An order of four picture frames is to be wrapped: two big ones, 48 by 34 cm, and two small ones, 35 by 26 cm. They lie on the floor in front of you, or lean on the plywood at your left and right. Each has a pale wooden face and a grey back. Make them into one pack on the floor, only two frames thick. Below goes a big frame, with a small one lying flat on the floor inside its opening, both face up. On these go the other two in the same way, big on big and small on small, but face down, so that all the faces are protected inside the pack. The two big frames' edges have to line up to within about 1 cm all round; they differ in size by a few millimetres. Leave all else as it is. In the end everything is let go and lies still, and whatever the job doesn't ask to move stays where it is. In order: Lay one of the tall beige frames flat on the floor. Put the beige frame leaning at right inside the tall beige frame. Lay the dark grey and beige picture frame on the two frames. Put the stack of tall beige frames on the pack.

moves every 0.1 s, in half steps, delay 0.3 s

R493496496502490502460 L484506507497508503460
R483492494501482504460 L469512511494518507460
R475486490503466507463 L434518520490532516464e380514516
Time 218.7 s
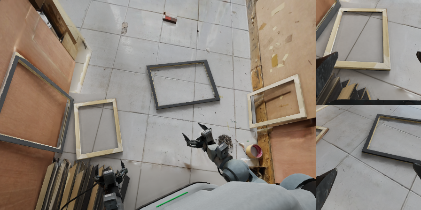C568 R569725309459556572586498551101e650651185 L472729267479558579597500525102e504653125

R462478485506452512483 L416526526485542521483e344510529
R464478488508448510493 L404522528482544527494
R462478485506448510500 L408518527482544527500
R460474487506450510500 L413512524481542529500
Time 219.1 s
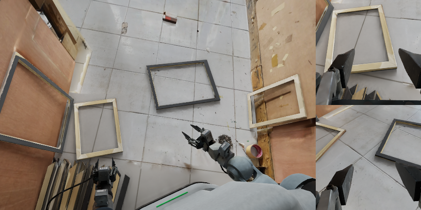C568 R562721306438550561571502571055e658649193 L462733271492562578599510502056e487654129

R460472487506450510500 L411510521479540532500
R458472487506448510500 L422506519477540532500
R456472484506446510500 L424502518475538531500
R456470486508448510500 L429498517475536531500
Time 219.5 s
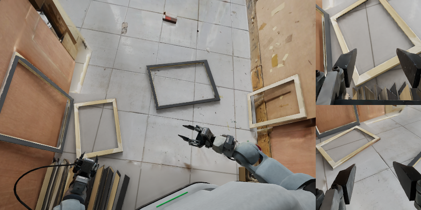C568 R552715301416542534539503592054e668649211 L445735276502572569590528468055e458651139

R454468486508448510500 L431494515474536533500
R453466483506448510500 L434492512472536533500
R454464486507448508500 L436488512472534533500
R452462485507448508500 L436484512470532532500
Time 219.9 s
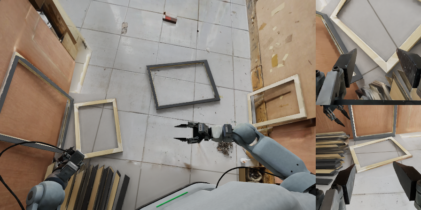C568 R543708296406534499499501600054e668653233 L431735279501585553569538438055e438643153

R452460485506448510500 L440482513471532530500
R450460485504450509500 L442478514471532530500
R452462487505454507500 L444478512469532530500
R464472494503468507500e455496590 L452476514467530529500
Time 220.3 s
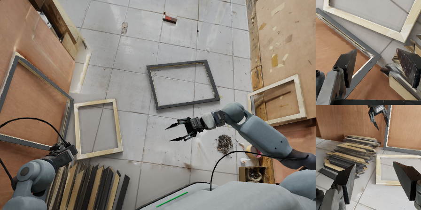C568 R533700291411528463460495592054e660660253 L418733280491594534541535416055e428639167

R478484499501480504500e480478573 L450476511467530529500
R496502499500490498500 L457476511468528526500
L457476507468526524500
Re512476521 L470482508478520518500e489486549
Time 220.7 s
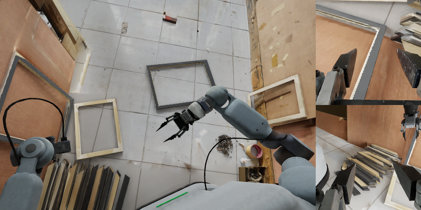C568 R526693289422525443439491579054e650663269 L407728281475596514513518402055e425640181

Re516468528 L480490506487510511500e487478532
R504504501 L488496497492504507500
L494498499
hold
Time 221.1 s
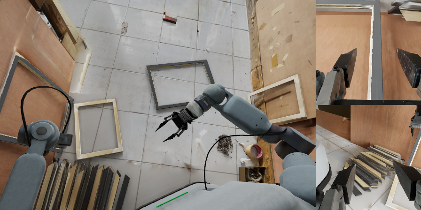C568 R526694289423525442438491578054e650661274 L401724283463593502497502400055e423640191

hold
hold
hold
hold
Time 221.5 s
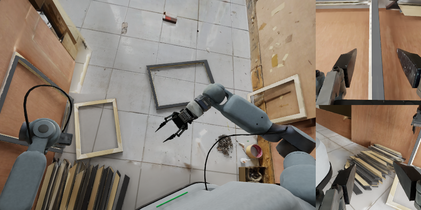C568 R525694288423525441438492578054e651659275 L400724282462593502497501400055e423639193

hold
hold
hold
L488514499
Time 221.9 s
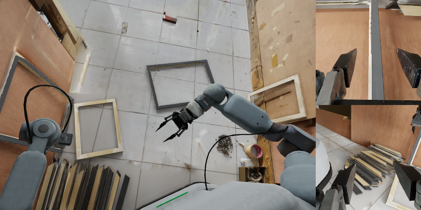C568 R526694288423525442438492578054e651659276 L400724282462593501497500400055e423639193

L476528499
L458546497
L446558496e499500512
L448546493e497494514
L458524495
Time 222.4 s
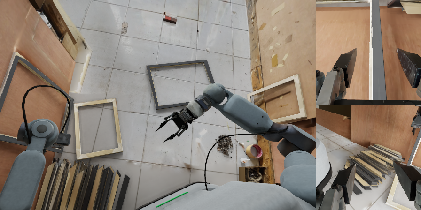C568 R526694289423525442438492578054e651659276 L395728283462593502496501400055e423640193

L471510502
L479506502
L490502500500500498460
L498502502500500498460
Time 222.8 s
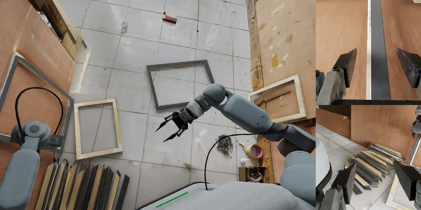C568 R526694289423525442438492578054e651659276 L387735283462592501497500400055e423640195

L500500502500500500460
L500500502500500500475
L500500500500500500476
L500500500500500500476
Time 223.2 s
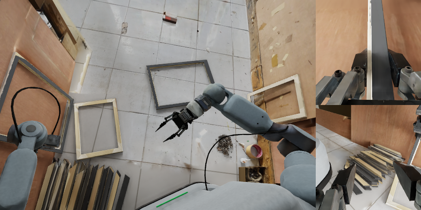C568 R526694289423525442438492578054e651659276 L385735283462593501497500400025e423640196

L502484500
L504468499
L524432501
L543406508e482456482
L551424540517524506490e483454465
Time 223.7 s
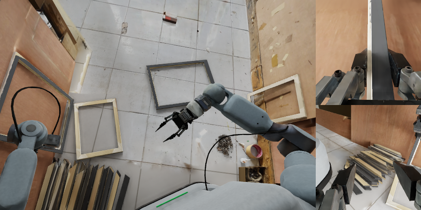C568 R526694289423525442438492578054e651659276 L386734282463593500497498400025e422638195

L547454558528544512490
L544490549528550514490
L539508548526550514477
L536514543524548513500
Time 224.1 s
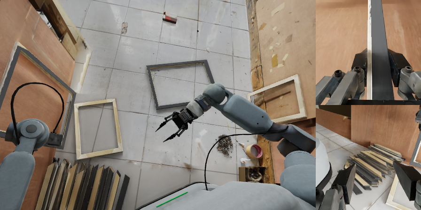C568 R526694289423525442438492578054e651659276 L393719288459590516482509402023e420631189

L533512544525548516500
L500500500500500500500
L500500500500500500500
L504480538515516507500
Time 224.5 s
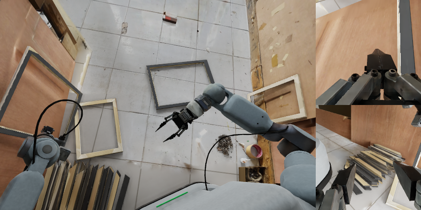C568 R526694289423525442438492578054e651659276 L400719301461578549446524419000e419628181

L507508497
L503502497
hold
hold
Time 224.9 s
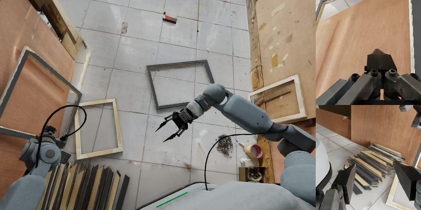C568 R526694289423525442438492578054e651659276 L400720301461578549446524419000e419627180

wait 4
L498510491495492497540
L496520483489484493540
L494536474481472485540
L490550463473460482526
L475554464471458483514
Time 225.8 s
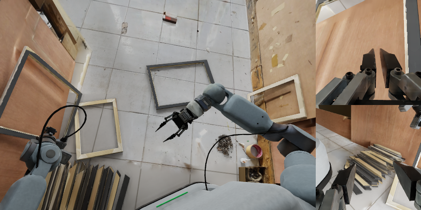C568 R526694289423525442438492578054e651659276 L400722298460580544451522416029e420629182

L467556464473458484505
L446536484486474491500
L436518504497492497500
L448508505
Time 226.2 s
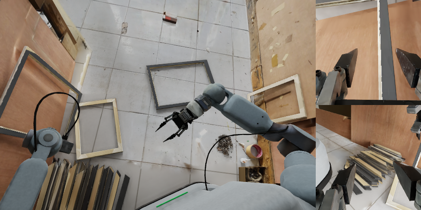C568 R526694289423525442438492578054e651659276 L397733290463592514479507402054e421636191

L470506506
L488504506500500500460
L495500503500500500460
L502500502500500500460
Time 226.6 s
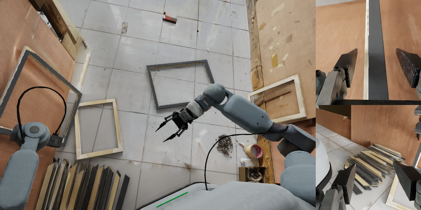C568 R526694289423525442438492578054e651659276 L387736290463592512483506402054e422638195

L502502502500500500476
L502502502500500500476
L502500502500500498476
L504492501
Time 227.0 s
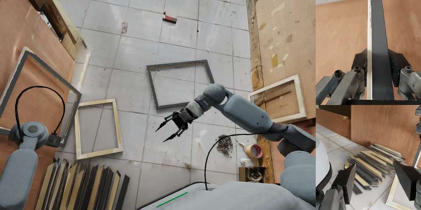C568 R526694289423525442438492578054e651659276 L386736290463592512483506402025e422638196

L504482501
L504470501
L503462505
L503466505
L503472505
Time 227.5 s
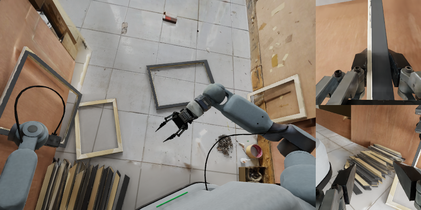C568 R526694289423525442438492578054e651659276 L387734290464593511483505402025e422637195

L499482504
L497490505
L497494503
L498494502
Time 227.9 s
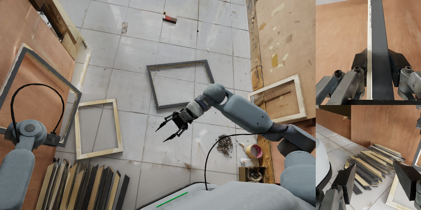C568 R525694289423525442438492578054e651659276 L388729290464593511483505402025e421636194

L498494502
L500494502
L500496502
hold
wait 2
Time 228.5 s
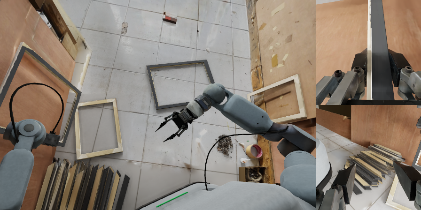C568 R525694289423525442438492578054e651659276 L388729290464592512483506402025e421635194

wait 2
L511488498
L521476497
L540466505505514505490
L553462512512526509490
L549482519518540510490
L538504525522550513490
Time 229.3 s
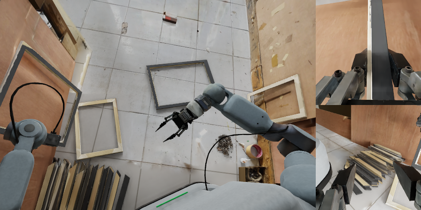C568 R525694289423525442438492578054e651659276 L391724290463592514480507402025e420633191

L531514519522550513490
L533514518520550513490
L534510520520550513490
L536510522520550511490
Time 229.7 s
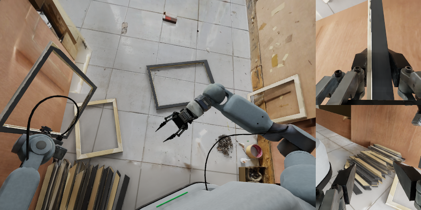C568 R525694289423525442438492578054e651659276 L398721297464583542448520417025e419627181

L538508523520550511490
L534506524522548513490
L534504524522546513490
L537504527520546513490
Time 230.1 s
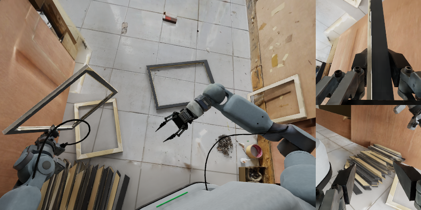C568 R525694289423525442438492578054e651659276 L407720305478570568419526447025e419623175

L540500531520548511490
L547496535520550511490
L549490540522548511490
L552484544523546509490
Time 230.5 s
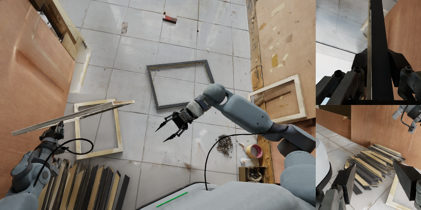C568 R525694289423525442438492578054e651659276 L417718312501556583404524486025e419624175

L561480548523548509490
L564476551523548509490e511554552
L573470557523548509490e515556563
L578460563525546508490
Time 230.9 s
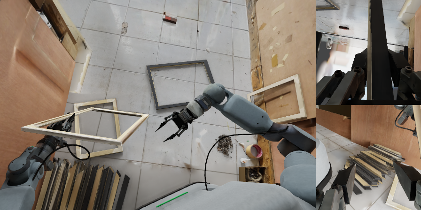C568 R525694289423525442438492578054e651659276 L431713321530542586405515526025e420631183

L584452566525544506490
L586452566523542505490
L585454562520536504490
L582456557518530504490
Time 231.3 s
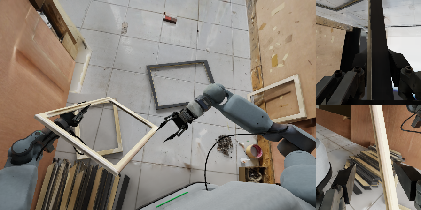C568 R525694289423525442438492578054e651659276 L450704333559530575421502561025e423640197

L557470539512520503490
L535482526506512499490
L512500509
L505506503
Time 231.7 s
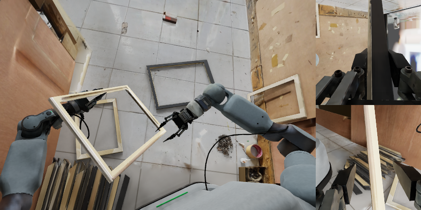C568 R525694289423525442438492578054e651659276 L467694344574522563437491577025e427644212

L500508500
L500508500
L502506500
L504504499
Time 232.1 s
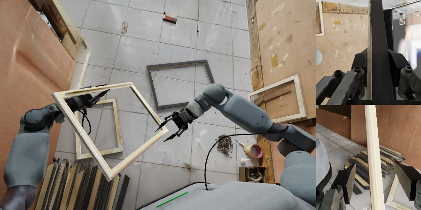C568 R525694289423525442438492578054e651659276 L468693345576521562439490578025e428645215

hold
hold
hold
hold
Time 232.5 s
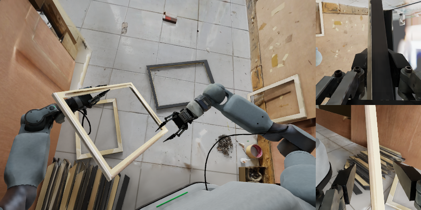C568 R525694289423525442438492578054e651659276 L468694345576521562439491578025e428645216

hold
R488506491
R475512482
R456520466
R446526457e475514511
R457524462e480506514
R475520476
R482516488
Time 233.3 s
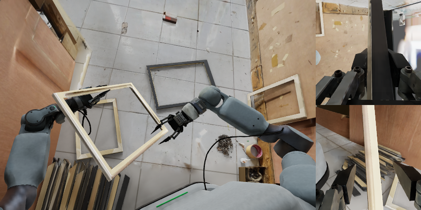C568 R518698284422525442439492579054e648661276 L468694345576521562439491578025e428645215

R486512491
R493506494500498500460
R497502497500498500460
R498500500500500500460
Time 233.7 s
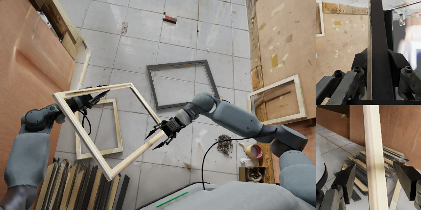C568 R514701280423525442438492578054e646662277 L468694345576521562439491578025e428645215

R498500498500500500476
R498500498500500500476
R498500498500500500475
L500500500500500500530
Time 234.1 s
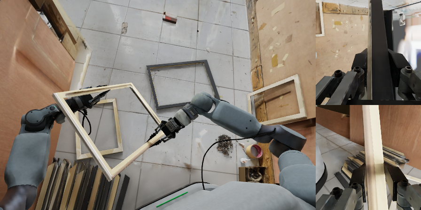C568 R514701280423525441438492578025e645663277 L468694345576521562439491578025e428645215

L500500500500500500530
L500500500500500500526
L500500500500500500508
hold
hold
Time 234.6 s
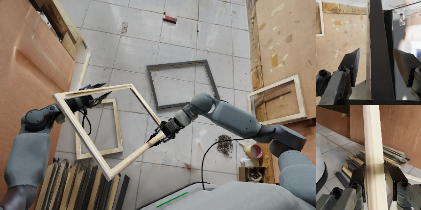C568 R514702280423526441438492578025e645663277 L468694345576521562439491578053e428645215

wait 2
L486504491
L472506479
R520508502500504500490e525482497 L444520459496492489500
R542518503500510498490e546470486 L425530442493486478500
R588544501498520489490 L444544447485476464500
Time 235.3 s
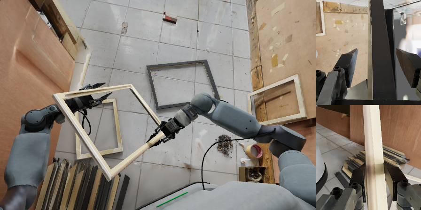C568 R514702280423526441438492578025e648662276 L467694343576520561439490579054e428645214

R612552496496526489490 L469538464484470451500
R624564495497528487490 L495538466484472445500
R620566494497526485490 L498536471484472445500
R619572492498524481490 L500536473485472446500
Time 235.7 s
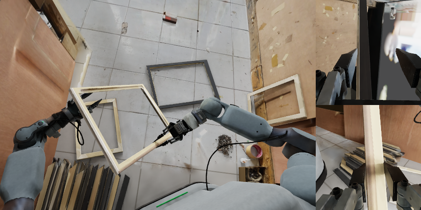C568 R528708282417528453449494586025e659653271 L456699334569505572428514568054e429650205

R617576491499524477490 L502536474485474446500
R610588484500522473490 L504538472484474443500
R604594482501520469490e528452474 L502536474486474444500
R592604475502516464490e519470478 L508538475485476446500
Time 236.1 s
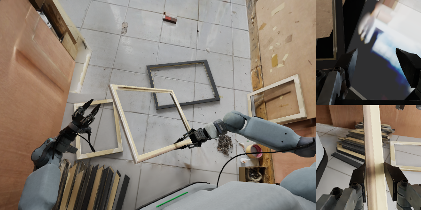C568 R552722281413538469467500594025e673639262 L455705329551489585429551549054e435658196

R583612476503512458490 L507538479485476446500
R558616468508506455490 L508536481486476444500
R544622461513502450490 L510538482486476444500
R512614457514498454490 L512536482486476444500e549530454
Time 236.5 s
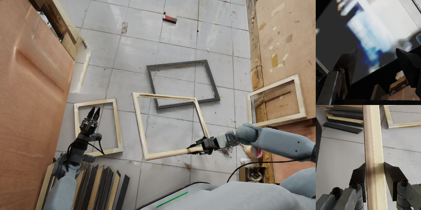C568 R571744278423561482480505598025e677632258 L454713325526482595449581529054e443665187

R495610460513494460490 L512538482486476444500e551528454
R488576481509496479490 L512536484486476442500
R497550497503500495490 L513538487484476441500
R511530507 L515538489486476444500
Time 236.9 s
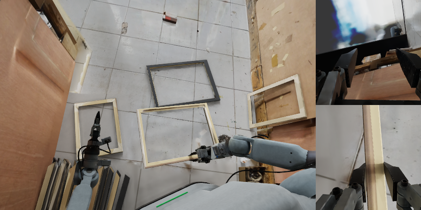C568 R576770271449585489480501598025e675639254 L455721322500487599484598513054e452671179

R510512502 L519538490486476444500
R505504503 L516540491486476444500
R505504503 L518538494486478444500
R505504503 L517542496484478445500
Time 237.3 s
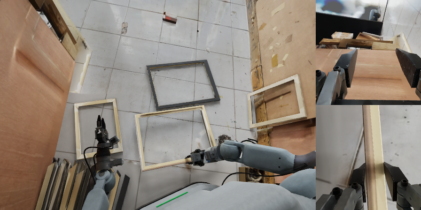C568 R575776270450586490481500598025e672646252 L457731319479504598526597501054e461676172

R506502501 L517542498484476445500
R504502501 L520542500485476446500
L520544500485476446500
L520548500482476445500
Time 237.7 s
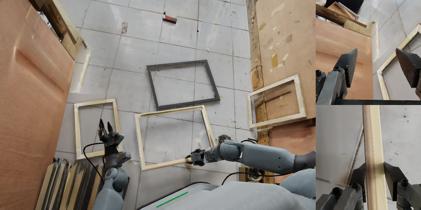C568 R575776270451586490481500598025e672646253 L461742318469528591564577498054e471679170

L521548505482476445500
L521548509483476447500
L520552511481476447500
L521556509480476451500
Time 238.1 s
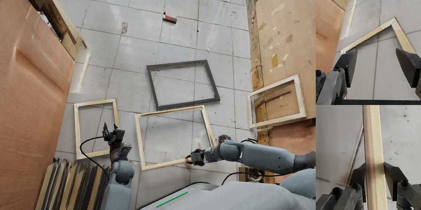C568 R576776270451586490480500598025e672646253 L467754318471553579590544503054e481683173

L518554510482476453500
L513542507485484466500e497506540
L501526504490490481500e474500527
L494514499495496495500
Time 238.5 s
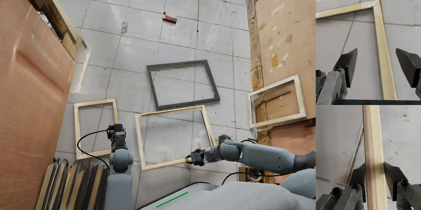C568 R576776270451587490480500598025e672646253 L474765319484573566598508516054e488687180

L498508498
L497506495
L497504495
L497504497
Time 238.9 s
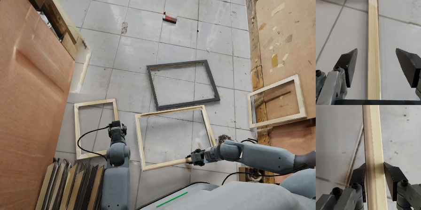C568 R576776270451587490480500598025e672646253 L474768320487577563598500520054e487687185

L497504497
L498502498
hold
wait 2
R498514500 L498516508
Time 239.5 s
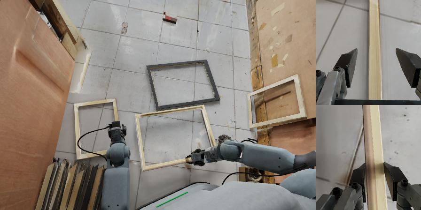C568 R576776270451587490480500598025e671647252 L474768320487577563598500520054e487687186

R496530499504498501490 L497532516
R495532497 L496554526e476500544
R497526497 L497568534e471498557
R498522502 L491560521
R496518501 L495546505
R496510499500500500520 L506532501
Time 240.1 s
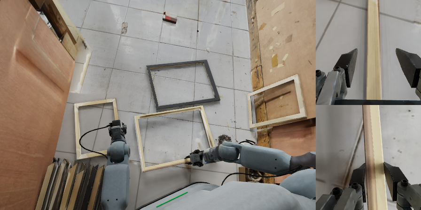C568 R576782270451587491479498598025e670650252 L473777326487576563598500521054e485687191

R496504499500500500520 L504524501e482496515
R497500497500500500516 L503512503500502500460e482496508
R497500495 L498502502500502502460
R497500495 L500498502500500500460
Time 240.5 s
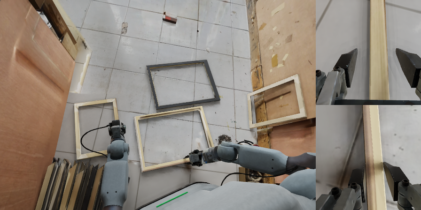C568 R576784271451587491479498598039e668652251 L473785326487577563598499521054e483687196

R499500496 L500498502500500500476
L500498502500500500476
L500498502500500500476
R498484498
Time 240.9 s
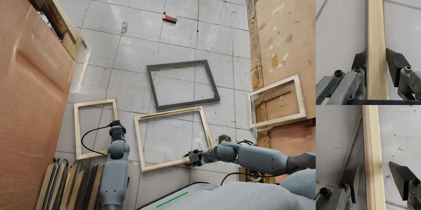C568 R575784271451587491479498598043e669651252 L472785326487577563598500520025e481687197

R498468498
R510446529498500500500
R516430557495498497500 Le483496504
R533442600496498491510 L502478502e475494494
R541458622494498490510 L500458502
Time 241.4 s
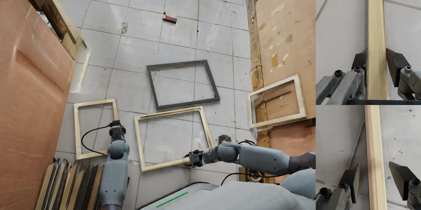C568 R576778270451587489479500598043e670648254 L472785326487577562598500520025e480687197

R564466625497500487507 L530434492508514500490
R581466623500502484500 L560422479513528499490
R594466603498504479500 L589444458514542501490
R597464597500504480500 L610460455516552502490
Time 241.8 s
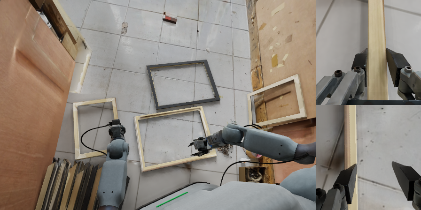C568 R584768290458589484477507597052e672642261 L474777326489576564599500517025e476685193

R606464583502506480500 L619478443512554503490e442468458
R614464577503508478500 L615480442509552504490
R619464563503508476500e516460503 L619482445507552504490
R619464561505508477500e515460499 L619486445507552504490
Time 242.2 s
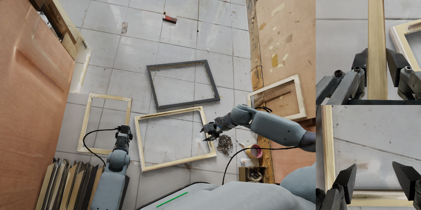C568 R604762308470594484481511598052e673635266 L493769316511569571598502482025e466681182

R623466546505510479500 L615490446505552505490
R628466541505510477500 L613492445501550506490
R632466533505510477500 L615492446499550506490
R629466529505510477500 L615496444497550505490
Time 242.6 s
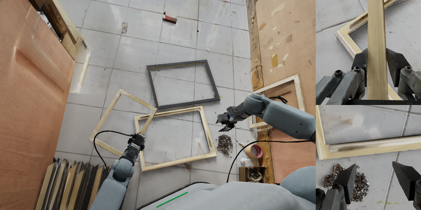C568 R628755319485598487488511599052e676625268 L517766305535567565584508447025e458676181

R632468523506512475500 L611502443493548505490e501506541
R631468521507514477500 L615504446491548504490e511512550
R633466517507514477500 L617504446489546502490
R637468512506512475500 L611510445487546503490
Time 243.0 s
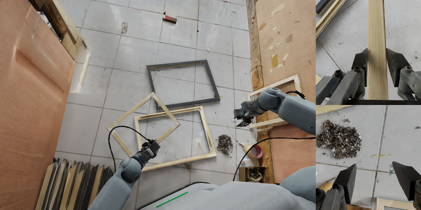C568 R655748325502600492497508600052e679614268 L539767293552572547559510420025e456676189

R628472506505512477500 L598526448487542503490
R622472503507512479500 L590534454487538501490
R592478502503510484500 L546544469492522500490
R561484501502506490500 L510544490496506501490
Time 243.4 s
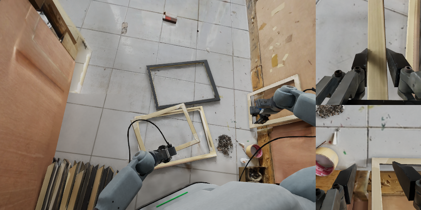C568 R681742328517598496507503600052e680604268 L563768282562576521529503404025e460678200

R527494500 L491532494
R513496499 L503510497
L507500497
R504498501 L503500497
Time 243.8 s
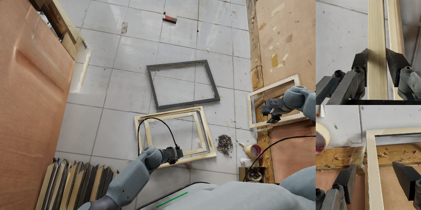C568 R694739328524597498512500599052e680600269 L568776279562577512520499402025e465680208

R504498501
hold
hold
hold
hold
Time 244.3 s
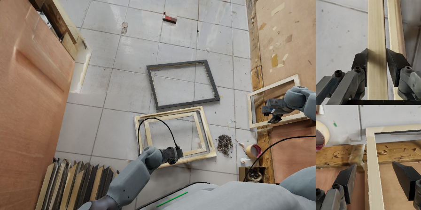C568 R694739328524597497512500599052e679599269 L569776278563577512519499402025e465680208

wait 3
R511514498 L502516502
R521528498 L503532505
R536550494 L503536503
R548562494 L502530500
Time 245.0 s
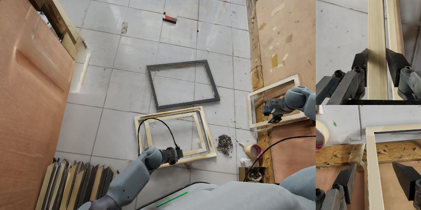C568 R695739328525597498512499599052e680602268 L568777279563577512520500402025e466680209

R546548496 L500526500
R537526500 L502522498
R528512502 L505512497500500500514
R520510500 L505504497500502500509
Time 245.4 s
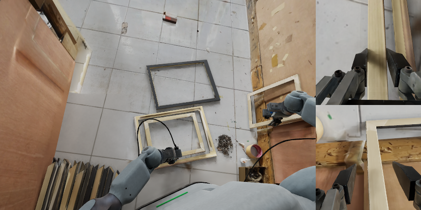C568 R703750326524597497512500599052e680610267 L568783279563577512520499402025e468681210

R510504500500502500460 L504500499500502500507
R502502502500502500460
R497502503500500500460
R496502501500500500476
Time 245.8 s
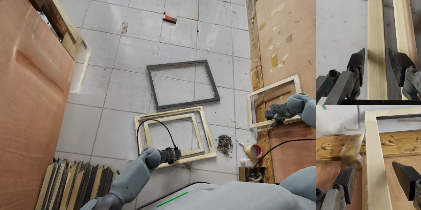C568 R708752326525597497513500599041e679613267 L569784279563577512519500402033e469682210

R496502501500500500476
R496502501500500500476
R496502501 L500484498
R498502502 L500466498
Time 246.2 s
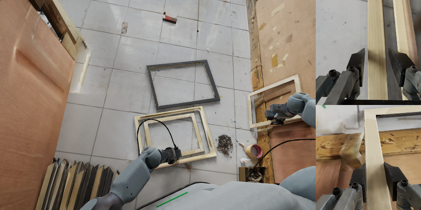C568 R708752326525597497513500599024e679613267 L569784279563577512519499402033e469682210

L488426506503498495500
L475396513505494489500
R487486501 L454380523507490479520
R477470501 L443376524509490469520
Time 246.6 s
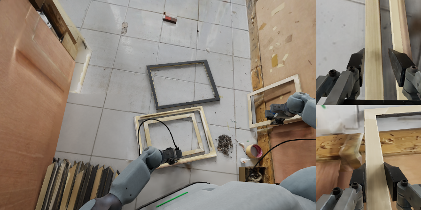C568 R708752327525597497513500599024e679613267 L568778278563576512519499402033e465680208

R443452524506488499490 L429382523509492469514
R412444546513478499490 L429382523507492471500
R385472565522460501490 L431380526509496469500
R386496579531448501490 L427382525509500467500
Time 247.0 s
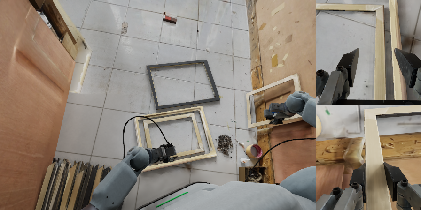C568 R702747329525597499511498599024e680609267 L556754282576563519525499403052e452673199

R388506571531446501490 L421388525507502469500e469472475
R394506571531446499490 L418390527509504469500e477478485
R393506566531446499490 L421398525507506469500
R392506564531448501490 L421408523505508470500
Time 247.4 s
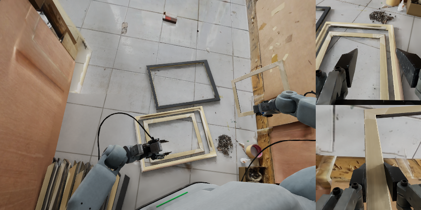C568 R680743345521594528477477595024e680604268 L543729286589541521524497403053e442666193

R392502560531448501490 L439434523504506480500
R395500559531448499490 L457462517503502488500
R396496555531446497490 L480480508501500494500
R398496551531448499490 L490496506
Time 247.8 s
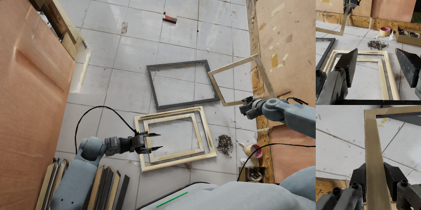C568 R657744359505584554442458570024e679611267 L529710289596521516518496402053e439663194

R401494548531448499490e490564488 L497498503
R402492544530448496490e486566489 L498498502
R403490538529450498490 L498498502
R401486537531448499490
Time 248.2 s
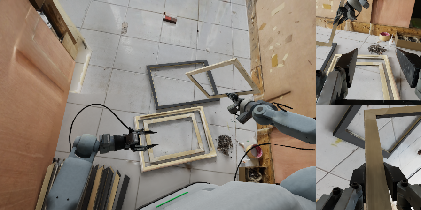C568 R632744370479569569420447529024e678623266 L527707290597518516517496402053e439662195

R401484529531448497490
R401486523530448496490 Le490490506
R398482516529448498490 Le490490508
R398480514529448498490
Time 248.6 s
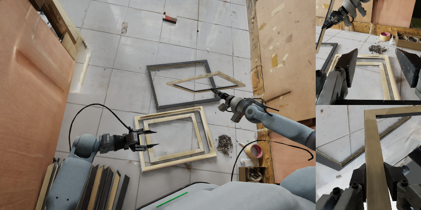C568 R608742375451554569417447483024e673636266 L527707290597518516517496402053e438662195

R396478506530448496490
R394474499529448498490
R390470488527446500490
R389470483527446498490
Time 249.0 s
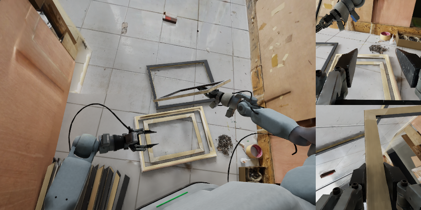C568 R584738375426541553433456440024e664645273 L527707290597519516518496402053e437661195

R389466475529448500490
R385462464528448502490
R388464452526448502490
R389460449524450501490
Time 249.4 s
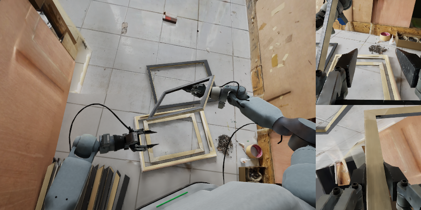C568 R558732369409533525465472411024e653651282 L527707290597518516517496402053e437661195

R396460444522454501490 Le492492507
R402458443520458502490 Le492492508
R431470458514470503490
R455478474510482502490
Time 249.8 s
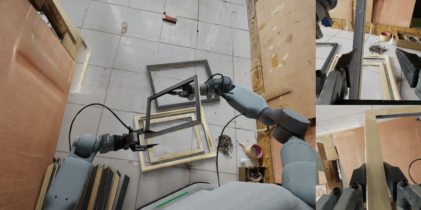C568 R534725356405531495502489401024e642653291 L527707290597518517518496402053e437661195

R486494491504492499490
R498496500
R503498505
R505500505
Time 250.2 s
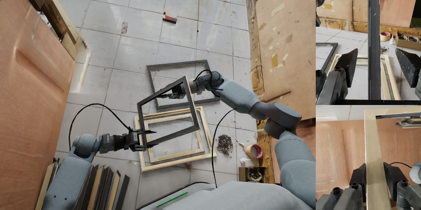C568 R524720349406530482518496402024e636653295 L527707290597518516517496402053e436660196

R503500505
R503500503
hold
hold
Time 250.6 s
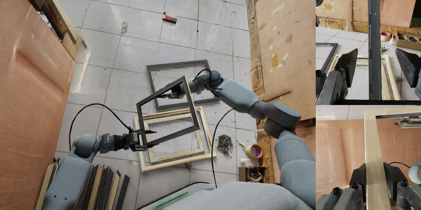C568 R524720349407530482518496402024e636653296 L527707290597518516517496402053e436660196

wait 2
L514506503
L529512507500500498500
L554522508
L564532508501500496500
L552528503
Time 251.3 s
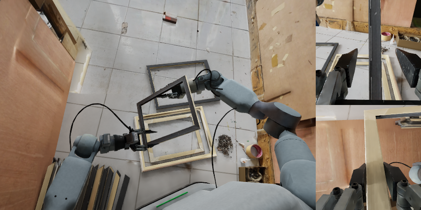C568 R524720349406530482518496402024e636652296 L529708291597518517518496402053e438661197

L533526501
L518520504
L516516502
L510510500500500500460
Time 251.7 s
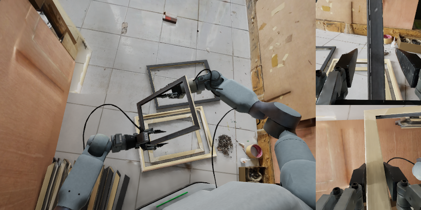C568 R524720349406530482518496402024e636652296 L539713293597516517518497402053e442666200

L504506499500500500460
L502504498500500500460
L502504498500500500476
L502504498500500500476
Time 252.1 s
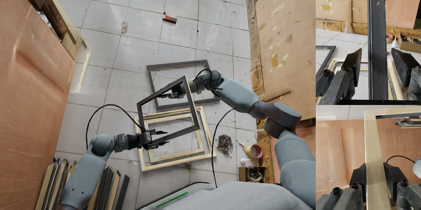C568 R524720349406530482518496402024e636652296 L541714293597516517518497402025e443667200

L502504498500500500476
R500500500500500500529
R498500500500500500529
R500500500500500500525
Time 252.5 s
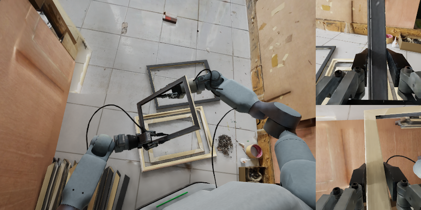C568 R524720349407531482518496402024e636652296 L541714293597516517518497402025e444667200

R500500500500500500508 L500496502
L500496502
L502496502
L500496502
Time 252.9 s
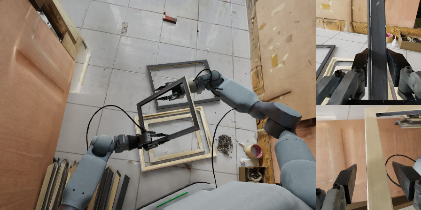C568 R524720349406530482518496402053e636652296 L541715292597516517518497402025e444667200

hold
R518502504
R538504506
R575512529497512497500
R601520545492520492500
R610526566485534486500
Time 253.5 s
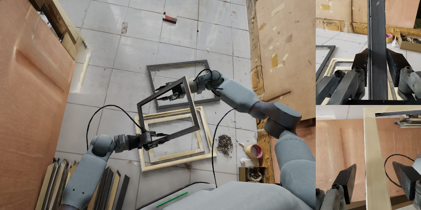C568 R527719350406530481518496402053e638652295 L541715293597516517518497402025e444667200

R603522578481546485500
R601522582479552483500 L508520492500500510490
R598522583478554481500 L516542483502500519490
R592524574475556484489 L536578467498500534490
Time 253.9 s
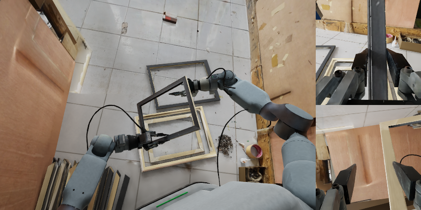C568 R548723364407536501493486401053e647648291 L541715293597516517518497402025e444667200

R587530562472558488489 L552606458495500548490
R561544520464554494492 L567608456493500552490e523520497
R539550488461552500500 L574604461491500551490e541534511
R529556470460550503500 L580600463489500551490
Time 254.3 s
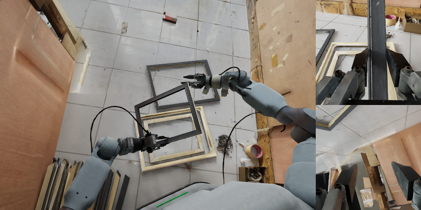C568 R568729382420550532450471418044e657643286 L546732289589541518520501402025e445668200

R525552469460550505500 L577602466488500553490
R527550471458550503500 L570600471489502549490
R526548475456550503500e503524470 L561600477488502543490
R524546477456550503500e495530474 L528582486492500525490
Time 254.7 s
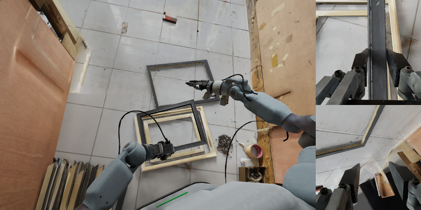C568 R576740380434560545425451456042e661644279 L559755282565575515521501402025e454674204

R519544478458550505500 L505560495498500508490
R521540480458550503500 L488538499
R523540480456550503500 L497516495
R520536484456550503500 L502502498e510506492
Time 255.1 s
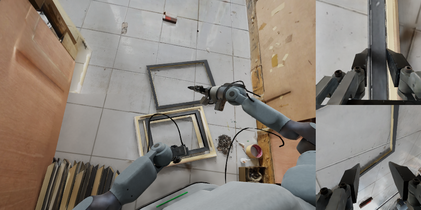C568 R582750376451574545418443506042e661649275 L567770279551586510520500402025e465680212

R523538487457550501500 L502504500e510506492
R522532493457550499500 L502502498
R524532493455550498500
R522530495455550498500
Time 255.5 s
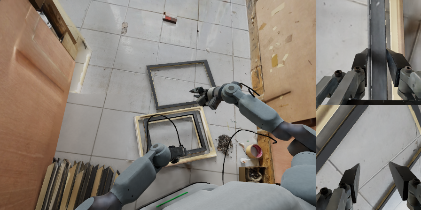C568 R587758371465588534430452553042e655655275 L567772279550586510520500402025e466680212

R524532495456552496500
R522530495458550497500
R522526495460546495500
R519518496470534495500
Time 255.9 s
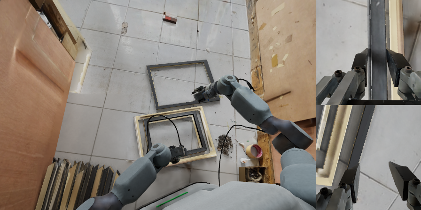C568 R591765368476596513456478587042e644660281 L567772279550586510520500402025e467680211

R511512498482522498500
R509508498492510498500
R504504499
hold
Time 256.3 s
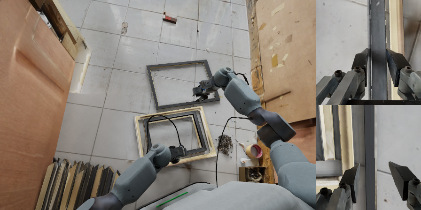C568 R594769367480598497479499598042e634662288 L567772279550586510520500402025e467681211

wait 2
R496516499 L502518500502500500490
R490532498 L503534503506500499490
R485556493 L504544499
R487568493498502500500 L501544494
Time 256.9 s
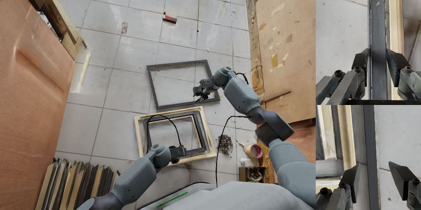C568 R594770367480598497480499598042e631662290 L567773279550586511520501402025e468681211

R493556492 L502532498
R503540495 L500524500
R508528500 L500514498502502500514
R505522497 L500506498502502500511
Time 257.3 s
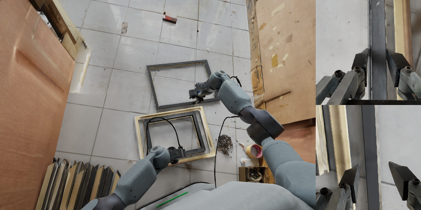C568 R590781366479598496481500598042e624664292 L567781279550586513521502402025e470682210

R504512499498500500460 L500504498500500500509
R504504499500500500460 L500504498
R504500501500500500471 L499504496
R502502500500500500475 L501502496
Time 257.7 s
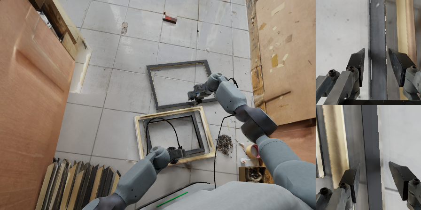C568 R591785366479598495481500598029e619664293 L568782280550585513520503402034e471682211

R502502500500500500475
R500502498500500498475
L500486500
L500472500
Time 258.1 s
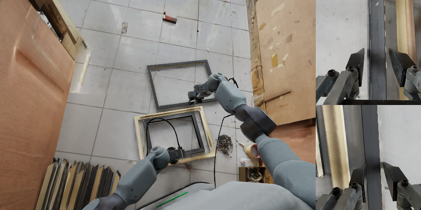C568 R591785366479598496481500598025e618663294 L568782279550586513520503402034e470682210

R504500499 L485442503
L468422505
R502488498 L444412514
R502476498 L433412514
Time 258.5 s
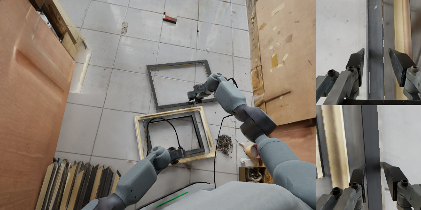C568 R591785366479598496481500598025e619664293 L566777278550586512520502402034e467681210

R500464502 L416416516e436466474
R492456507 L413416515e439464470
R490460508 L410416517
R490466508 L411416515
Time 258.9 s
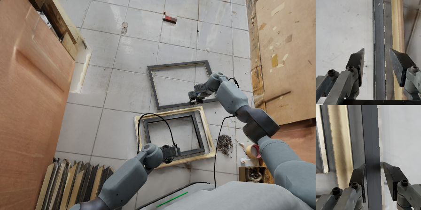C568 R592782365481598495481501598025e623664292 L552761279550586512520502402034e454674206

R492480507 L416418516
R494490507 L419424515
R495494505 L442444512
R495494505 L461462510
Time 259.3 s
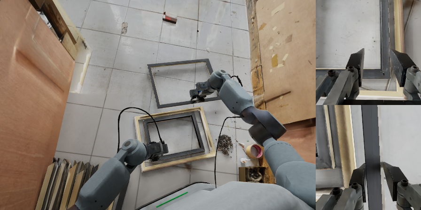C568 R592776365481598495481501598025e627663290 L534746281550586512520502402034e443666202

R495494505 L487480503
R497496503 L495490505e501502494
L502496500
L504496501
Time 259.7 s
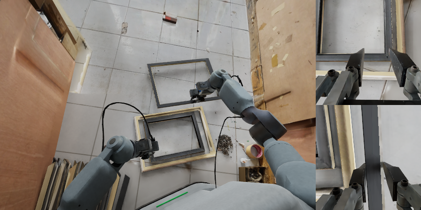C568 R591776365480598496481501598025e627663290 L525738283550586513520503402034e437660199

L502496502
L502496502
L500496502
hold
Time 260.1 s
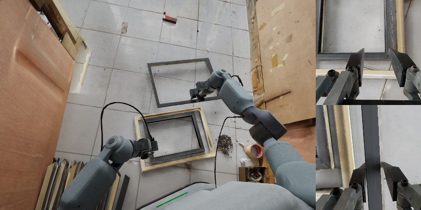C568 R591775366480598496481500598025e628663290 L525738282550586513520503402034e437660199

hold
hold
hold
R496490481
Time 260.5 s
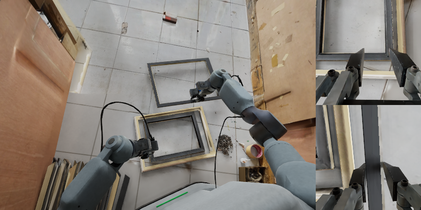C568 R591775366480598496481500598025e630664288 L525737283550586513520503402034e437660199

R492478463
R484470425
R472466395
R466476376502494502490
R462484375503494503490
R465492373
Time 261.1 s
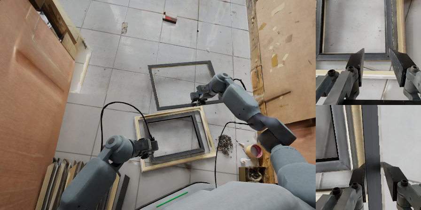C568 R590770352481598496483501599025e640664279 L525737283550586513520503402034e437660199

R467496372
R467496372
R469496372
R469498372502498502490
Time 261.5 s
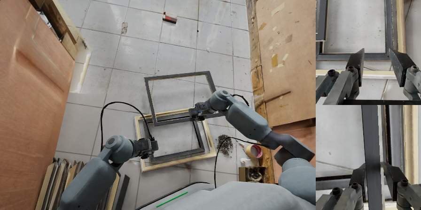C568 R584769326480598497481499598025e653664263 L525737283550586513520503402034e437660199

R471498373
R473500371502498500490
R471502371
R469510372
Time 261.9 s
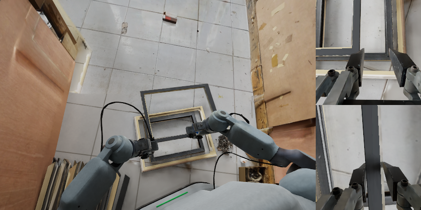C568 R579769301480598498482499598025e659663249 L525737283550586513520503402034e437660199

R470514379499496504490e493510410
R478514413e487512419
R484512441
R496506483
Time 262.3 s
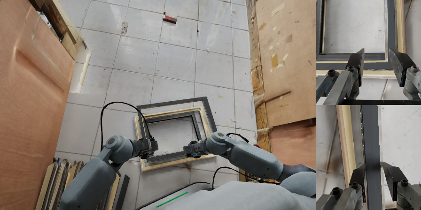C568 R575771277480598499480497598025e662662237 L525737283550586513520503402034e437660199

R497502493e495504487
R496500499e494504488
R496500499
hold
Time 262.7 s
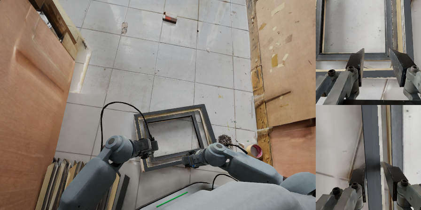C568 R573772269479598498480498598025e660663228 L525737283550586513520503402034e437660199

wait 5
R496516499502502498490
R494532499
R497538495
R502534502e472520471
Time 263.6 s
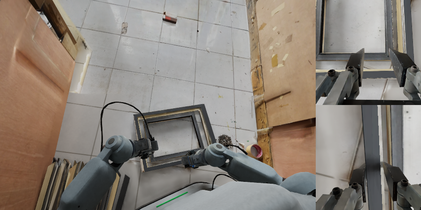C568 R572773270479598500480496598025e659664226 L525737283550586513520503402034e437660199

R501526504e471520465
R502522498
R506514501500502500515
R503504503500502500515
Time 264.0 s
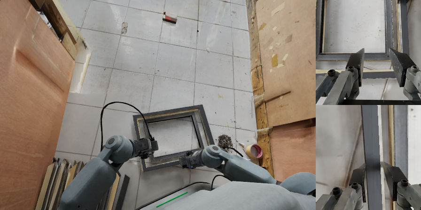C568 R571779269479598499480496598025e655667223 L525737283550586513520503402034e437660199

R502500500498500500513
hold
Re497502495
Re497502493
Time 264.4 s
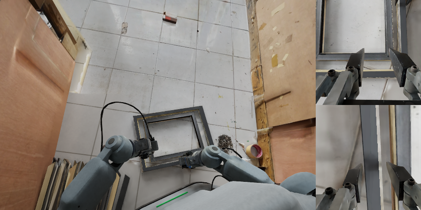C568 R572781269479598499481496598038e653668221 L525737283550586513520503402034e437660199

R502502498
R503486497
R502468498
R511432515
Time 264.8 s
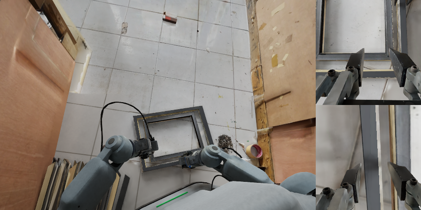C568 R571781270479598499481497598039e654668221 L525737283550586513520503402034e437660199

R520406529e524476485
R531398552e523476487
R537400562
R535428553
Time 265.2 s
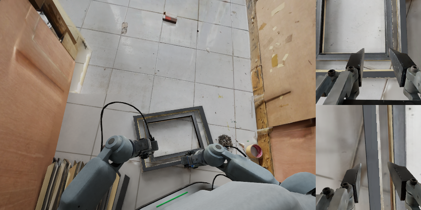C568 R575769271480598498480498598039e657665222 L525737283550586513520503402034e437660199

R521454535e506494493
R510480510e493502484
R503492507
hold
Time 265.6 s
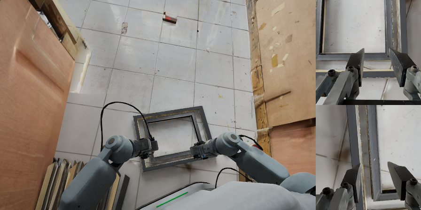C568 R581755280479598498480498598039e661661222 L525737283550586513520503402034e437660199

hold
hold
hold
hold
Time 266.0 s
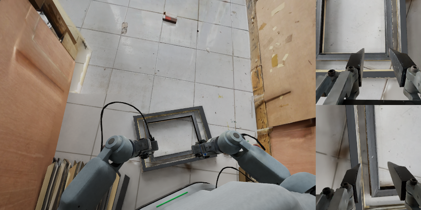C568 R581754281479598499481497598039e661661221 L525737283550586513520503402034e437660199

hold
hold
hold
hold
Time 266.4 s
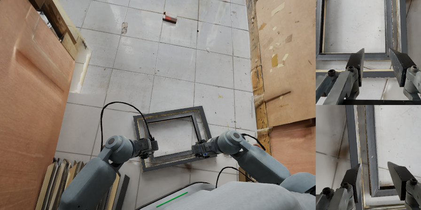C568 R581754281479598499481497598039e661661221 L525737283550586513520503402034e437660199

hold
hold
hold
hold
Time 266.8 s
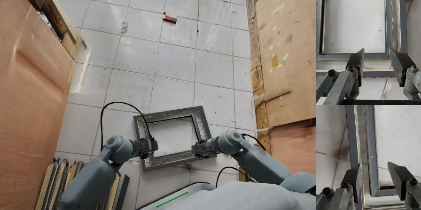C568 R581754281479598499481497598039e661661221 L525737283550586513520503402034e437660199

done
